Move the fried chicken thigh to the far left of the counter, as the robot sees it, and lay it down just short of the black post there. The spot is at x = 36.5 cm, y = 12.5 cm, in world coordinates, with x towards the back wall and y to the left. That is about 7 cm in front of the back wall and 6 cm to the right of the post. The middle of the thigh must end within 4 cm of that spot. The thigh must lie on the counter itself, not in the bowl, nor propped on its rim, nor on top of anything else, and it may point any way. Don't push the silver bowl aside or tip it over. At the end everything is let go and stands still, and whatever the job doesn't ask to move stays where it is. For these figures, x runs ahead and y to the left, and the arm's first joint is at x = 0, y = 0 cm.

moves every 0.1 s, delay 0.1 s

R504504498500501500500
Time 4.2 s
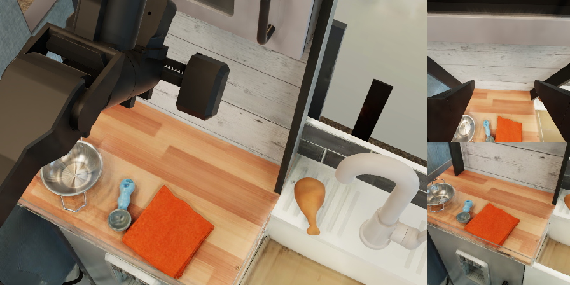C561 R487643362532566568591499458086

R516514491500504500500
R530526480501509500500
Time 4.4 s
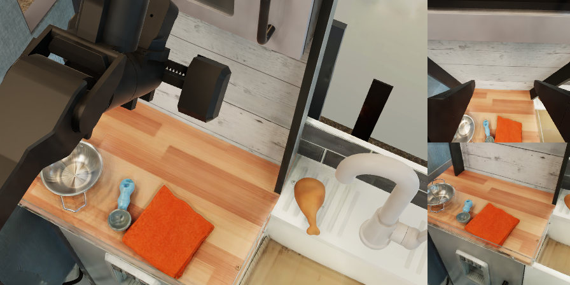C561 R489645360534566567590499456086

R539537469501512500500
R541545460501514500500
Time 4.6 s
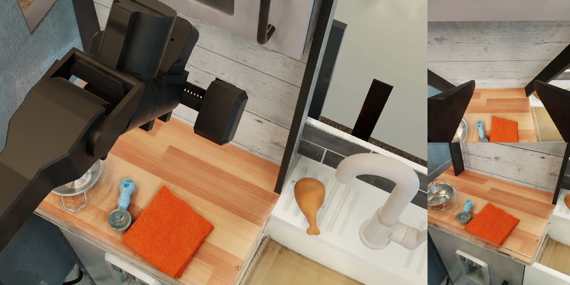C561 R497652354539565565586499448086

R539549453501515500500
R533548450502515500500
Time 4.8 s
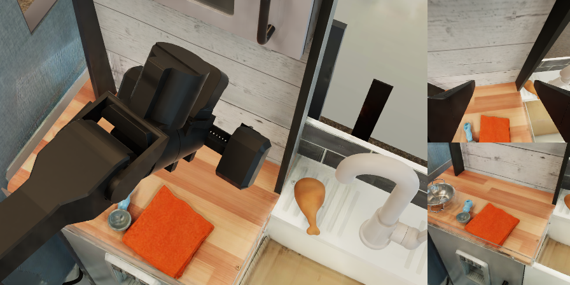C561 R505662344546565561580500440086

R525544453501513500500
R516535463501510499500
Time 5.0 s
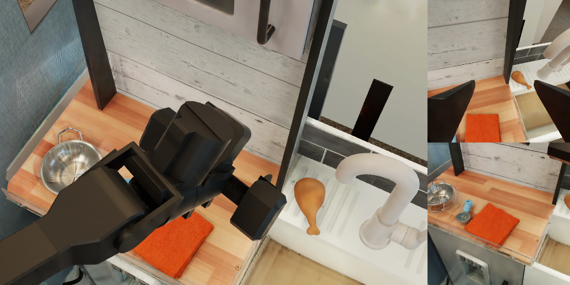C561 R511671334552564556573501432086

R507522477501506499500
R503508490
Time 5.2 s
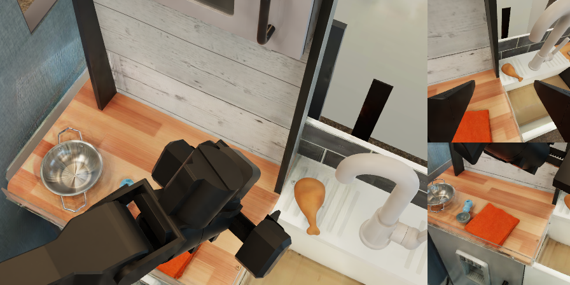C561 R512676329555564554570500428086

hold
hold
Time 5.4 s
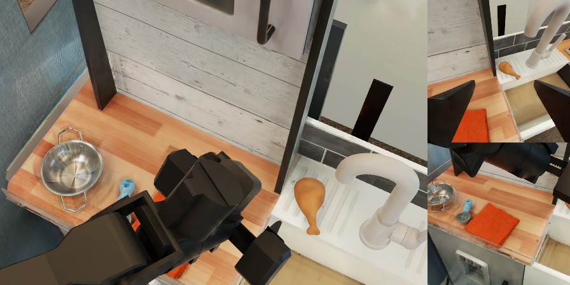C561 R512676328555563554570501428086

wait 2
R502502500499500501500
R507507502497498502500
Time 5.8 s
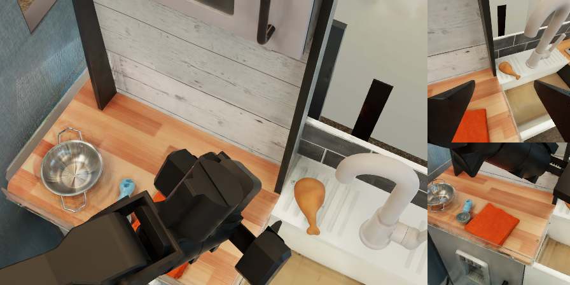C561 R513676328555563554570501428086

R515513503495496502500
R522521503493494503500
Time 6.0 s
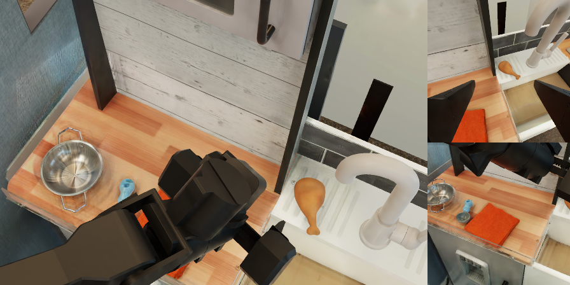C561 R515679329553566553571500430086

R527527502493493504500
R530532501493492505500
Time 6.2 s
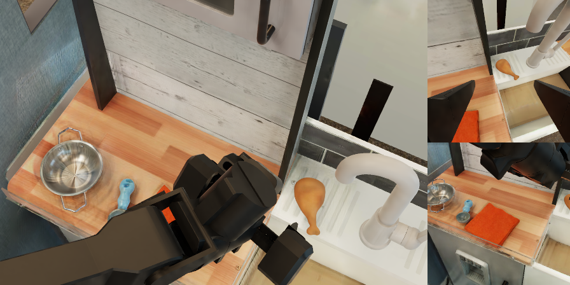C561 R520684329548570552575498434086

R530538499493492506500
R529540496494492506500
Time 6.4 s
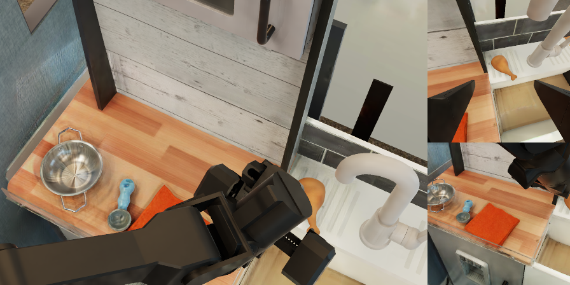C561 R526692329542575551578498438086

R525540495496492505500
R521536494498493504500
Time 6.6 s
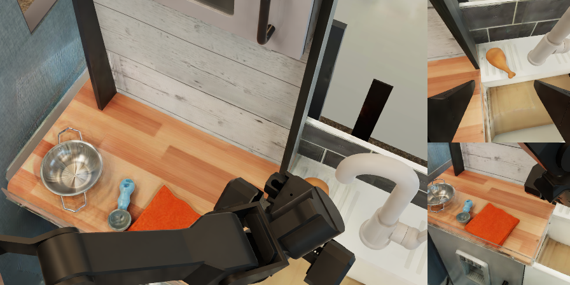C561 R532700327536578551582500442086

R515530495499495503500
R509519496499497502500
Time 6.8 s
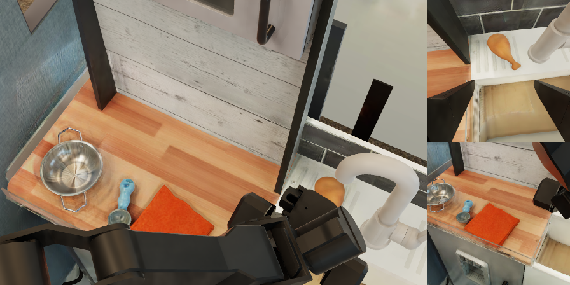C561 R535707326532579552584501446086

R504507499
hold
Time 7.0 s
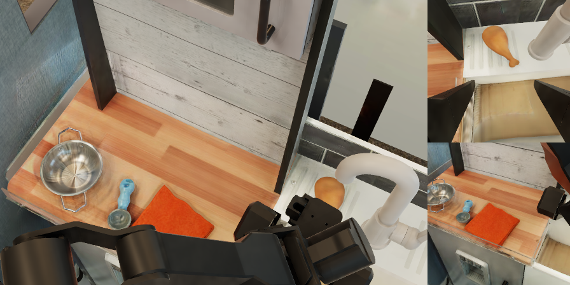C561 R536709326531579552585501447086

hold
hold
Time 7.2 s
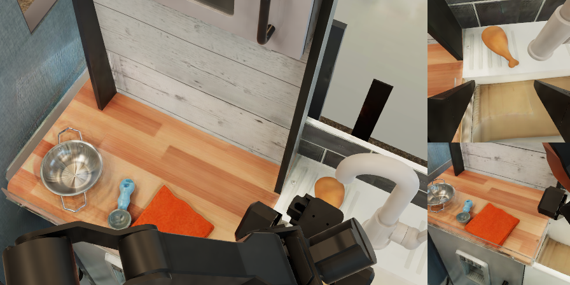C561 R536709326531579552585501447086

hold
R504502502501500500471
R509503505501499499471
R511505506501499498484
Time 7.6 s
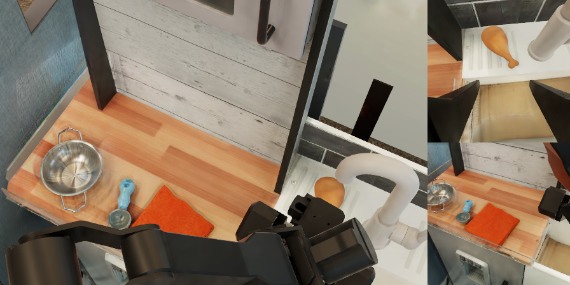C561 R537709327531579553585502447051

R510505507501499498506
R506503504
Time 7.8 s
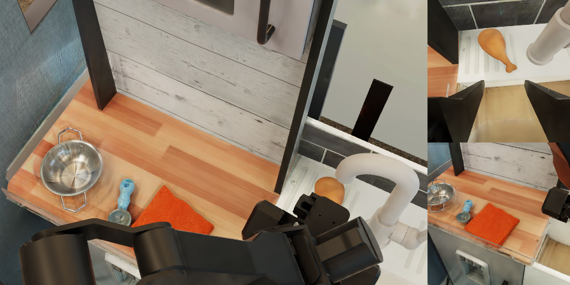C561 R539711328532578553585501448057

R505502505501499499500
R505503506
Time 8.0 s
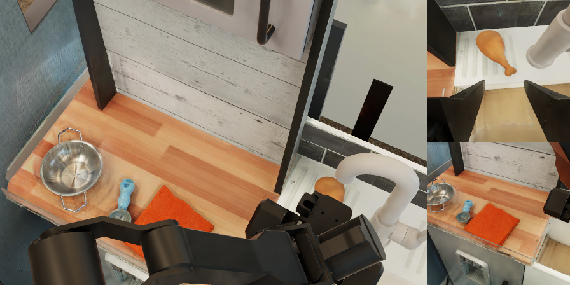C561 R540711329532578554585501448056

R504505506501499499500
R504503506
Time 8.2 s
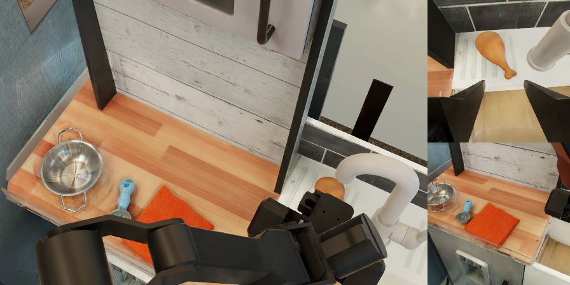C561 R541712330532577555586500449056

R503503506501499499500
R503502506
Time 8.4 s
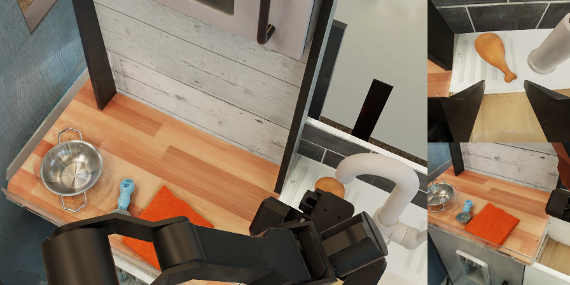C561 R542712331533577555586500449056

R503502505501500499500
R503502505
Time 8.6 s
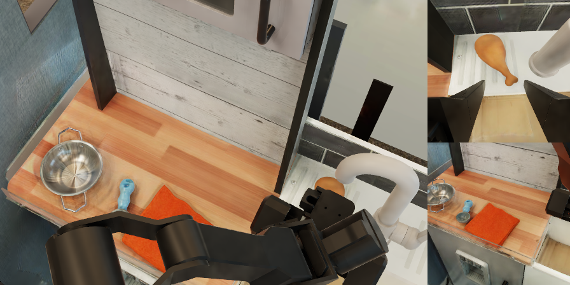C561 R542713332533576556586500450056

R501502504500500499500
R501502503
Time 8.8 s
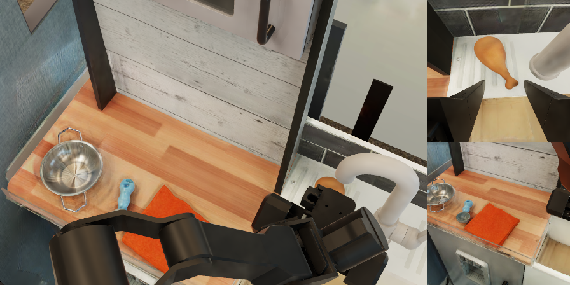C561 R543713333533576556586499450056

R502501503501499499500
R502501504
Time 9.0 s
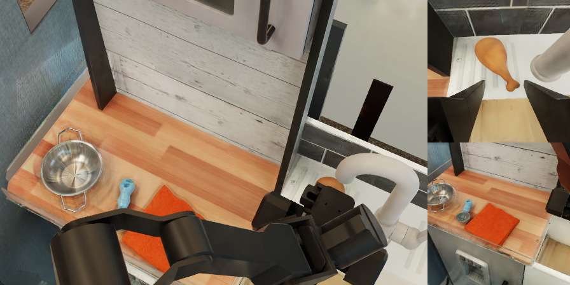C561 R543713334534575556587499450056

R501501504
R501501504
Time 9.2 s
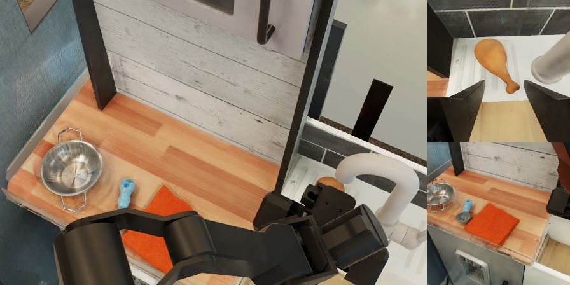C561 R543713335534575557587499451056

R501502503
R501501504
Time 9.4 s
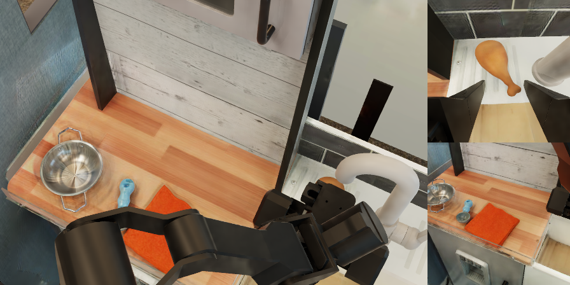C561 R543713336534575557587499451056

R501501504
R501502504
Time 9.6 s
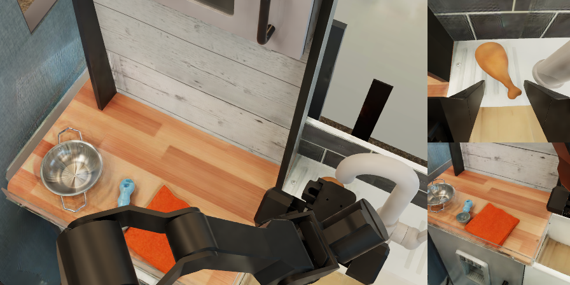C561 R544713336534575557587499451056

R501502502
R500501501500500500460
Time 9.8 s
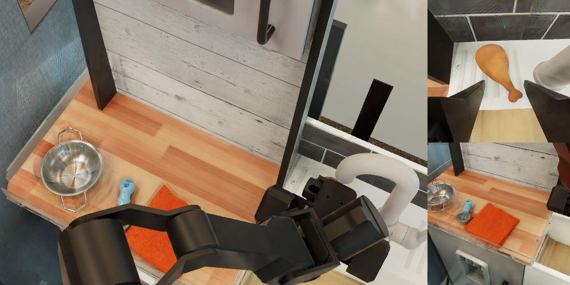C561 R544713337534575557587499451056

R501501501500500500460
R500496501500500499460
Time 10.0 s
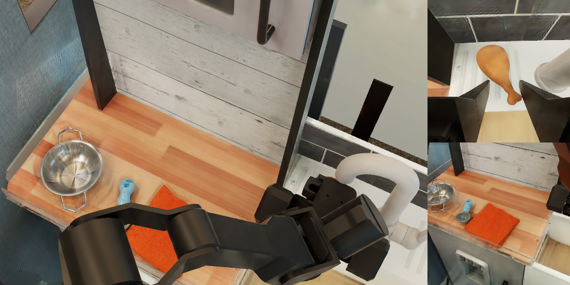C561 R543713338532574559588500452021

R501498498499501499479
R499501499499501500487
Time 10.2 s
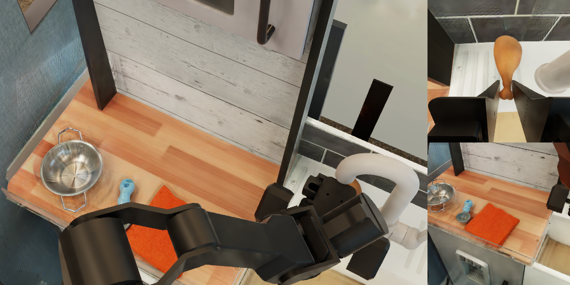C561 R544713338534575557587498451013

R499500500500501500487
R500500499500500500487
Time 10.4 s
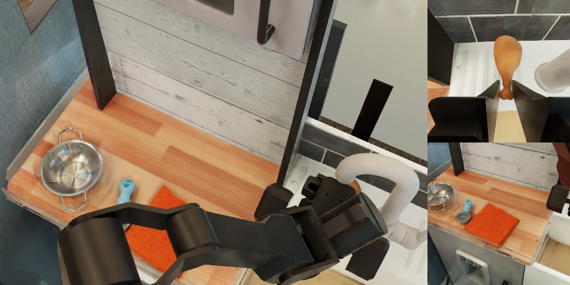C561 R544713338534575557587498451013

hold
hold
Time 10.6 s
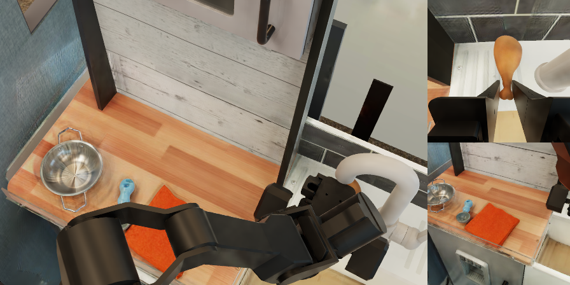C561 R544713337534575557587498450013

hold
hold
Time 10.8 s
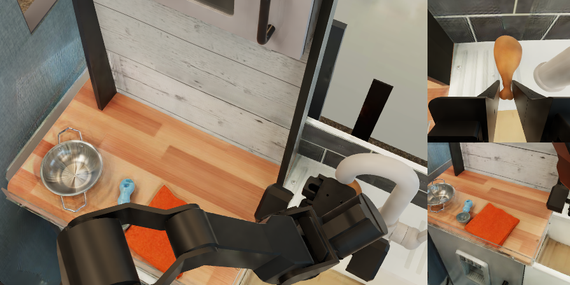C561 R544713337534575557587498450013

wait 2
R498499497500501500490
R497498495501502499490
R497497494
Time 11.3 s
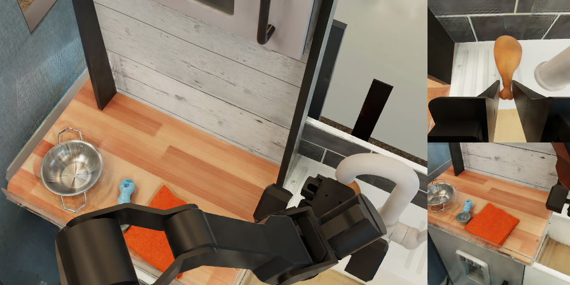C561 R543713336535575557587498450013

R498497495
R497498496500501500490
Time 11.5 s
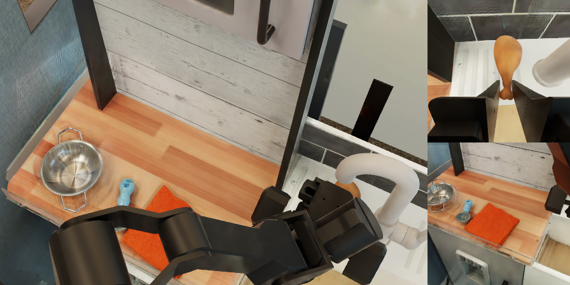C561 R543712335536574557586498449013

R498497496
R498498496500502499490
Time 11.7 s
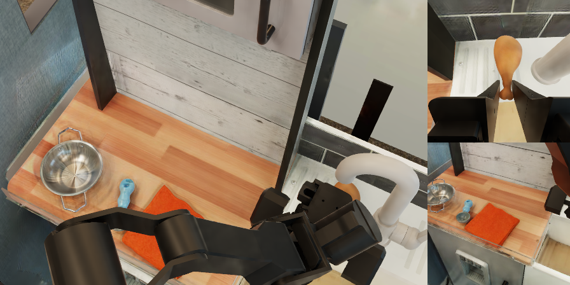C561 R542712335536574557586498449013

R498497496
R497498497
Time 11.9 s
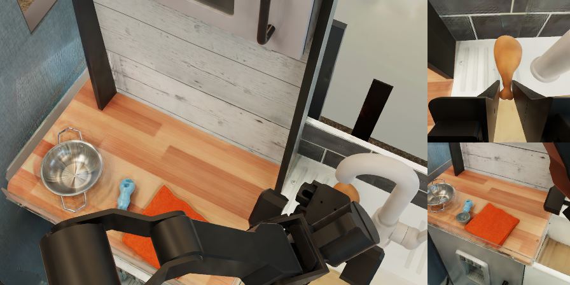C561 R542712334537574556585497448013

R498497497501501500490
R497496494501503499490
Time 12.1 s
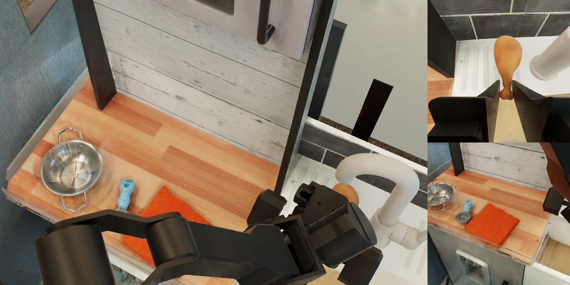C561 R541711333538574556585497447013

R495493491501503499490
R497495493
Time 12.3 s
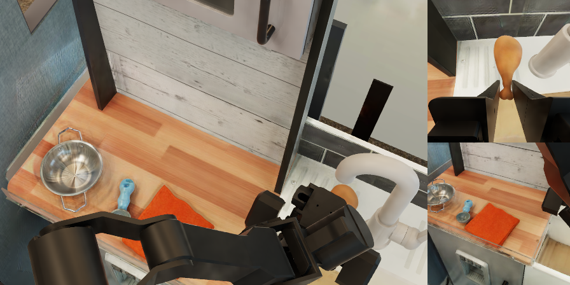C561 R540710332540573556584496445013

R499498497
hold
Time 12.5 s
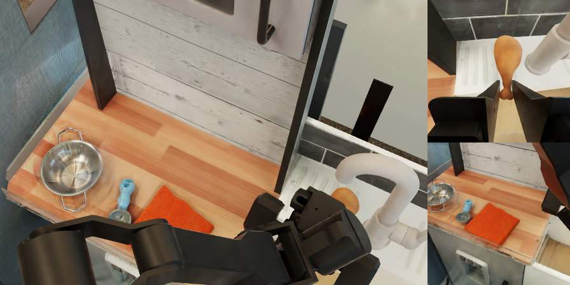C561 R540709331540573556583497445013

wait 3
R497498500
R488494497498498502490
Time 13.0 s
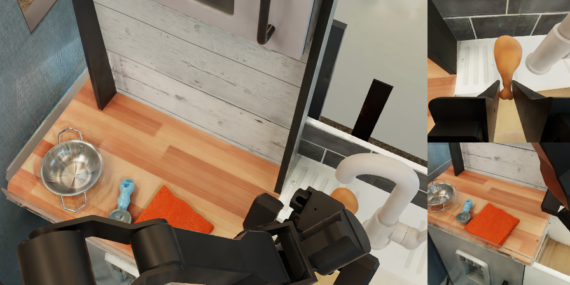C561 R540709331540572556583496445013

R477490492496497504490
R467486489494495505490
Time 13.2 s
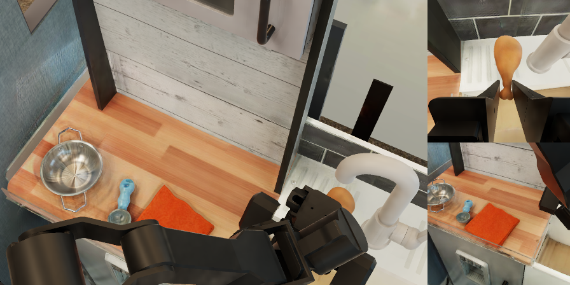C561 R536707330537575555584497446013

R461485487494494506490
R457486486494494506490
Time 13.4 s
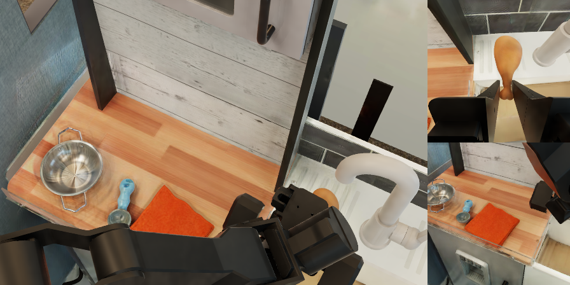C561 R528703327532578553587499450013

R459488486495494506490
R466491488496495505490
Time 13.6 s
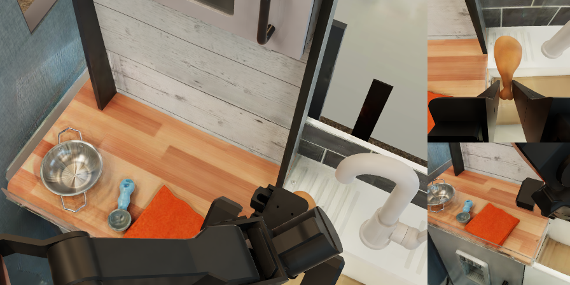C561 R520701325526581552589501454013

R478495493497497503490
R491498497
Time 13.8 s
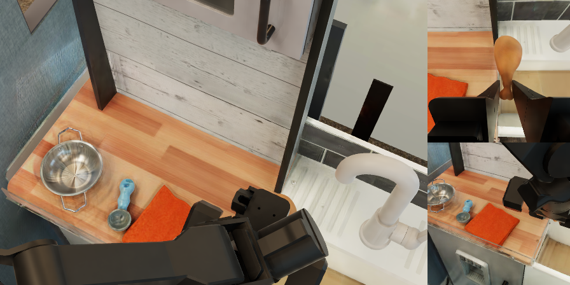C561 R515699323523583551590502457013

hold
hold
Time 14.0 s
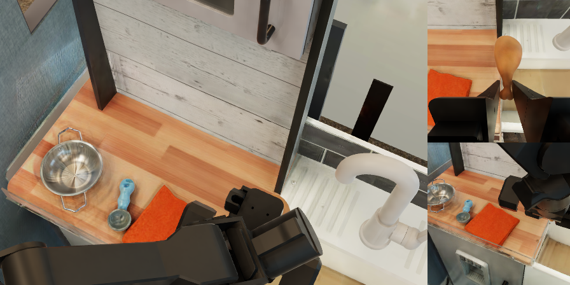C561 R514699323523583551590502457013

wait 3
R499500504500498500490
R493501515499494501490
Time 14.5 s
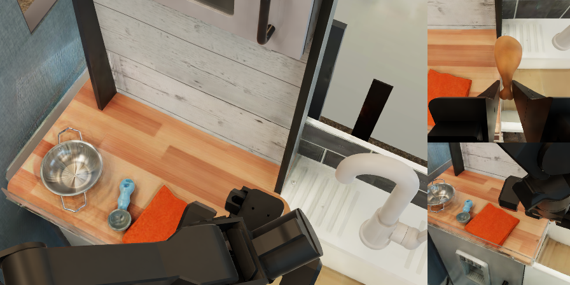C561 R514699323523583551590502457013

R485503529499488501490
R476504541499482500490
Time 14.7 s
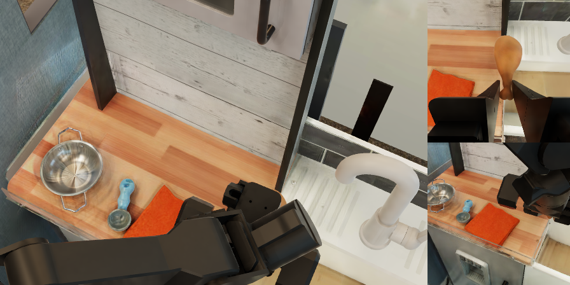C561 R512699328518584551593502464013

R466506549499478500490
R457506553498474500490
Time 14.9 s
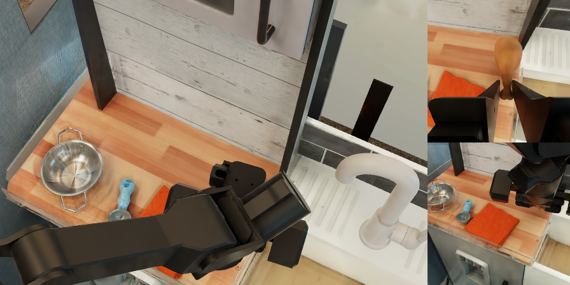C561 R505700338510584553598502479013

R449508553498473500490
R444508550498472500490
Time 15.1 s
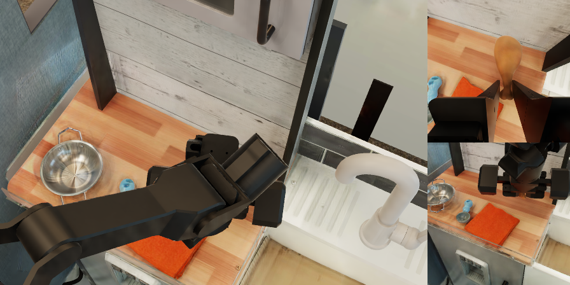C561 R495702349500585553600502498013

R441508544498473500490
R443508537498476499490
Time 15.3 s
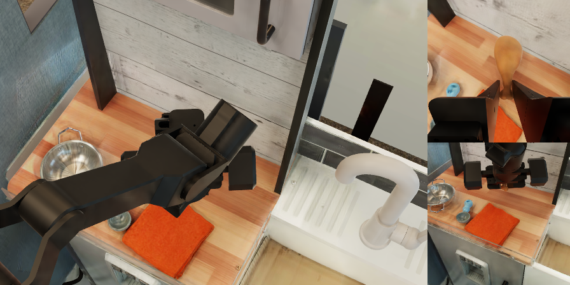C561 R483704358489586551598502517013

R448508528499480500490
R460506519499484500490
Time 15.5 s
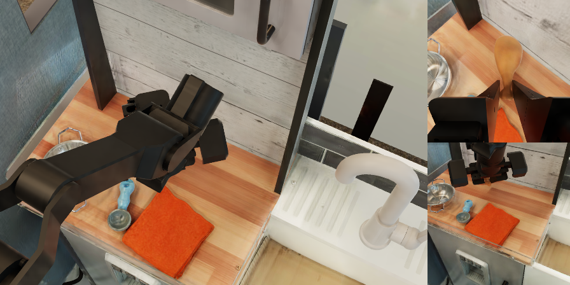C561 R473706364483586547595502531013

R475503510499490500490
R490501504500496500490
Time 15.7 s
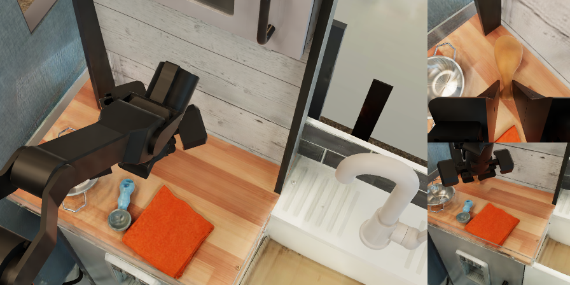C561 R467706367479586545592502539013

R498501501
hold
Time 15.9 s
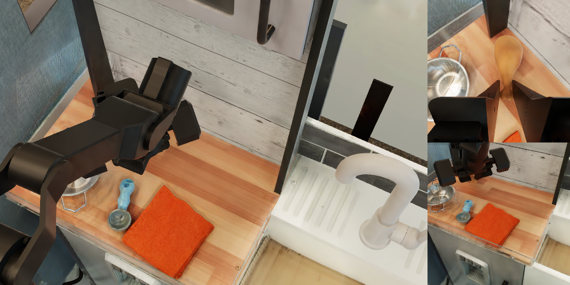C561 R467706367478586546592502540013

hold
hold
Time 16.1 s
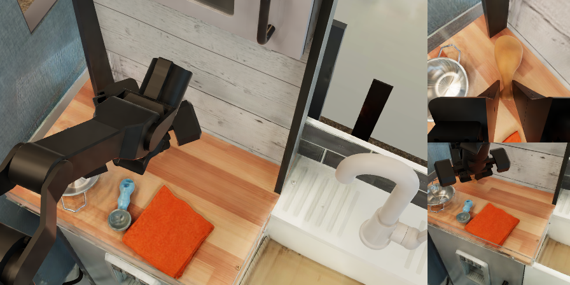C561 R467706367478586546592502540013

R499502500
R498504500
R498505500
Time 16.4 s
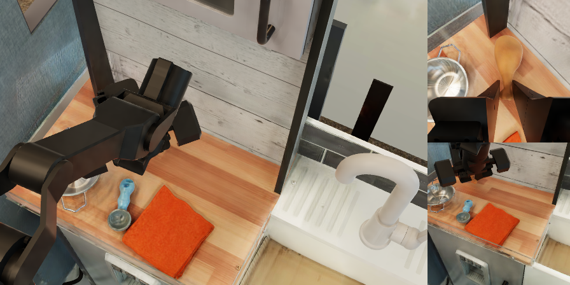C561 R466707367478586546592502540013

R499505501
R499505500
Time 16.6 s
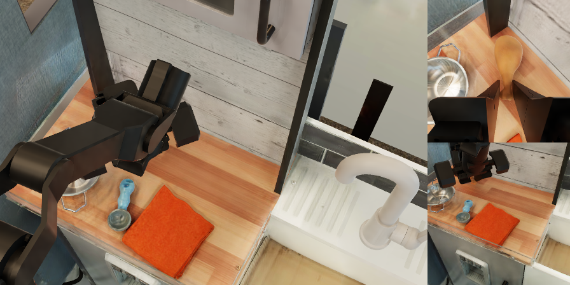C561 R466708367478586546592502540013

R499504500
R500504500
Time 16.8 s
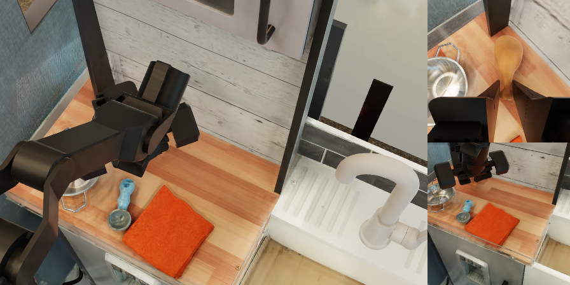C561 R466709367478586546592502540013

R500504500
R500505500
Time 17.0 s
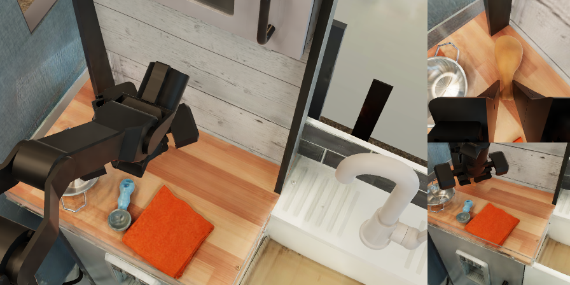C561 R466709367478586546592502540013

R500506500
R500505500
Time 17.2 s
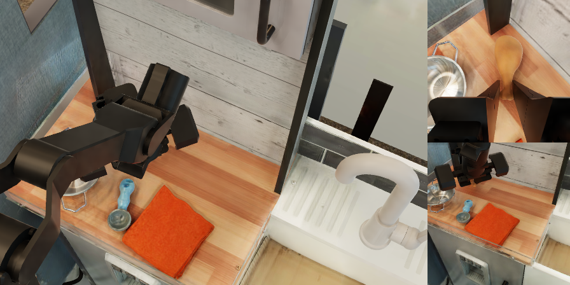C561 R466710367478586546592502540013

R500505499
R500503499
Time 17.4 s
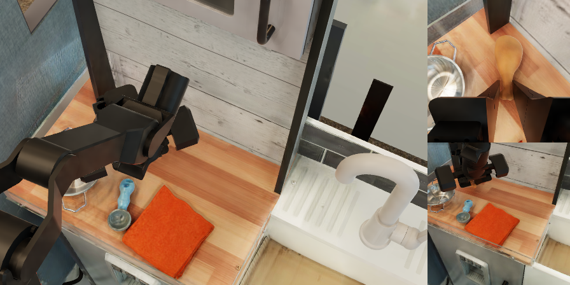C561 R466711367478586546592502540013

R500502499
hold
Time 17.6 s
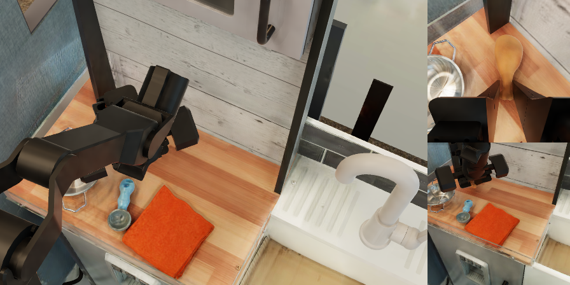C561 R466711367478586546592502540013

hold
R500501499499500500525
R500502499499500500525
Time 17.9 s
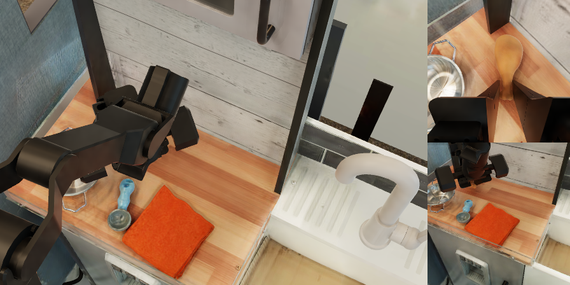C561 R466711367478586546592502540015

R500501499500500500523
hold
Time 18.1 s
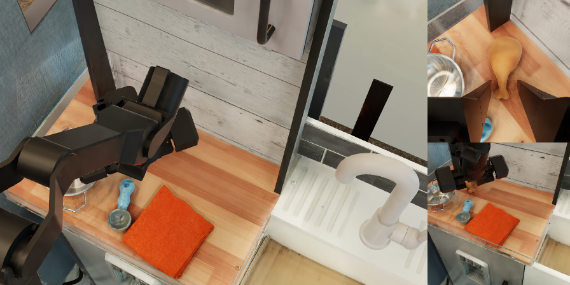C561 R465712367478587545592502540039

hold
hold
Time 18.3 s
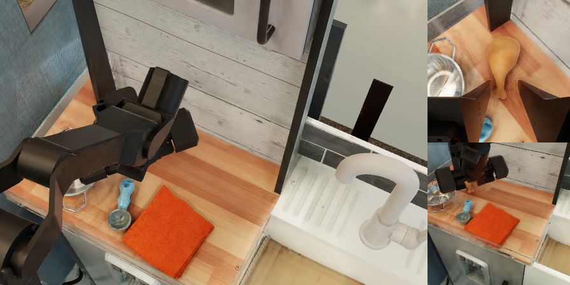C561 R465712367478587545592502540039

hold
R500494500
R501489498
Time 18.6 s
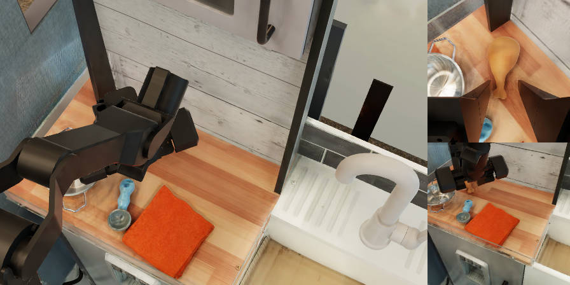C561 R465711367478586545592502540039

R502486497
R502486496
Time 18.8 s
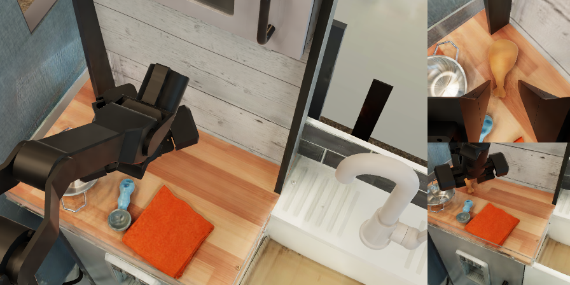C561 R466708366478586545592502539039

R501487495499500500540
R501487495500500499540
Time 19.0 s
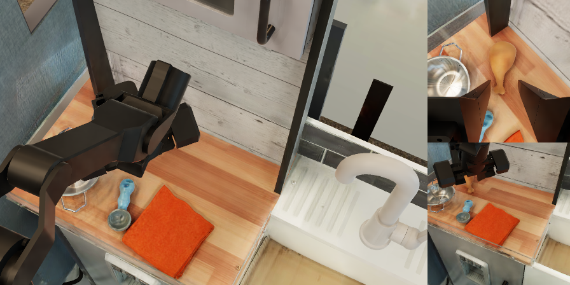C561 R466705366478587545592503539052

R501487495500500500533
R502487495500500500512
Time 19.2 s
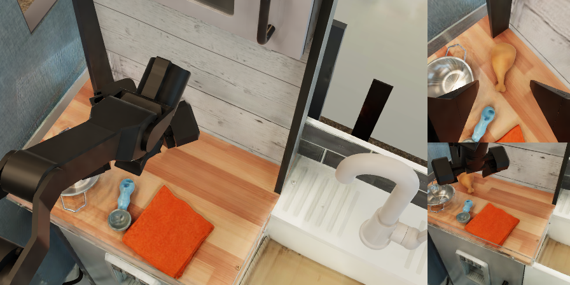C561 R466703365479587545592502540083

R503488494
R502488493
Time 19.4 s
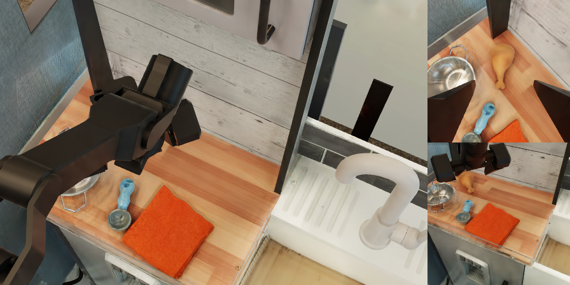C561 R467700364479587545592502539085

R501492496
R500497499
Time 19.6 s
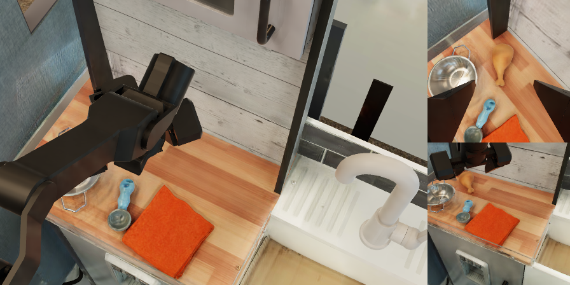C561 R467698362479587545592502539085

hold
hold
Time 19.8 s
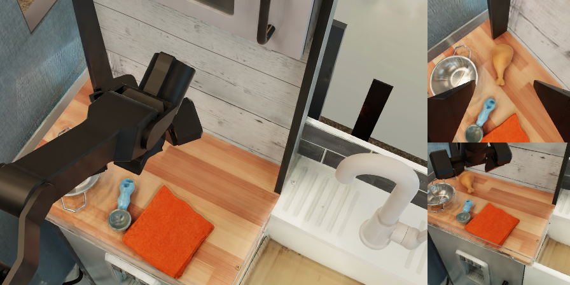C561 R467698363479587545592502539085

hold
hold
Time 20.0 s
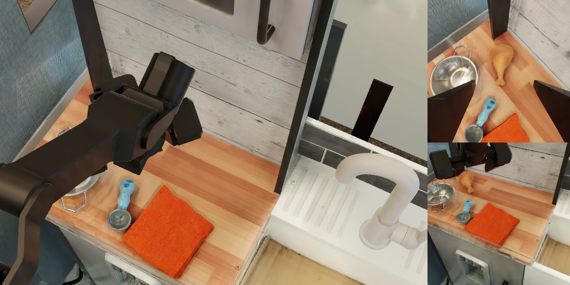C561 R467698363479587545592502539085

hold
hold
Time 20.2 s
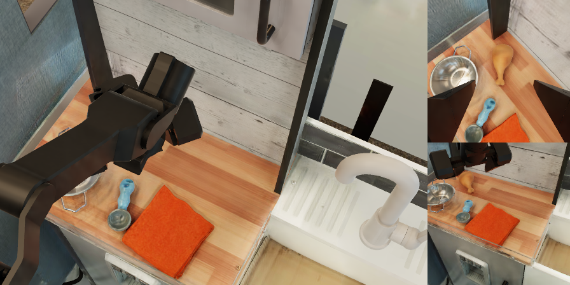C561 R467698363479587545592502539085

hold
hold
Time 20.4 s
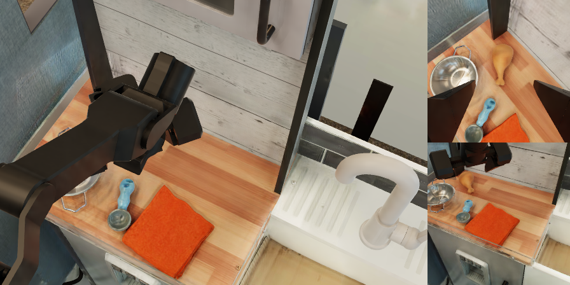C561 R467698363479587545592502539085

hold
hold
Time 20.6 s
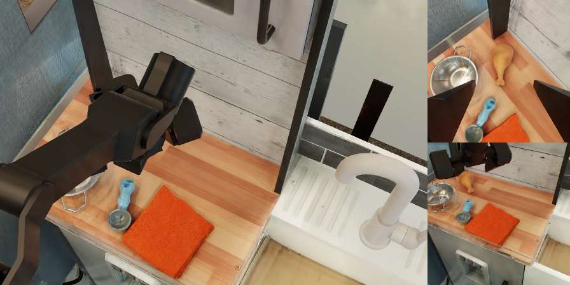C561 R467698363479587545592502539085

hold
hold
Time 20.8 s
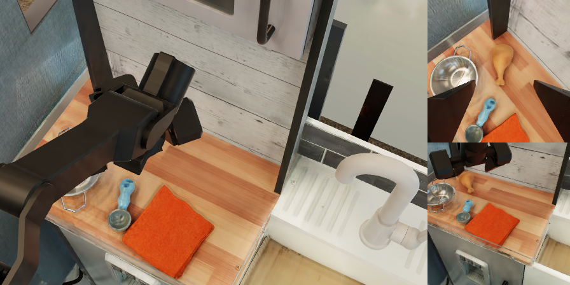C561 R467698363479587545592502539085

done
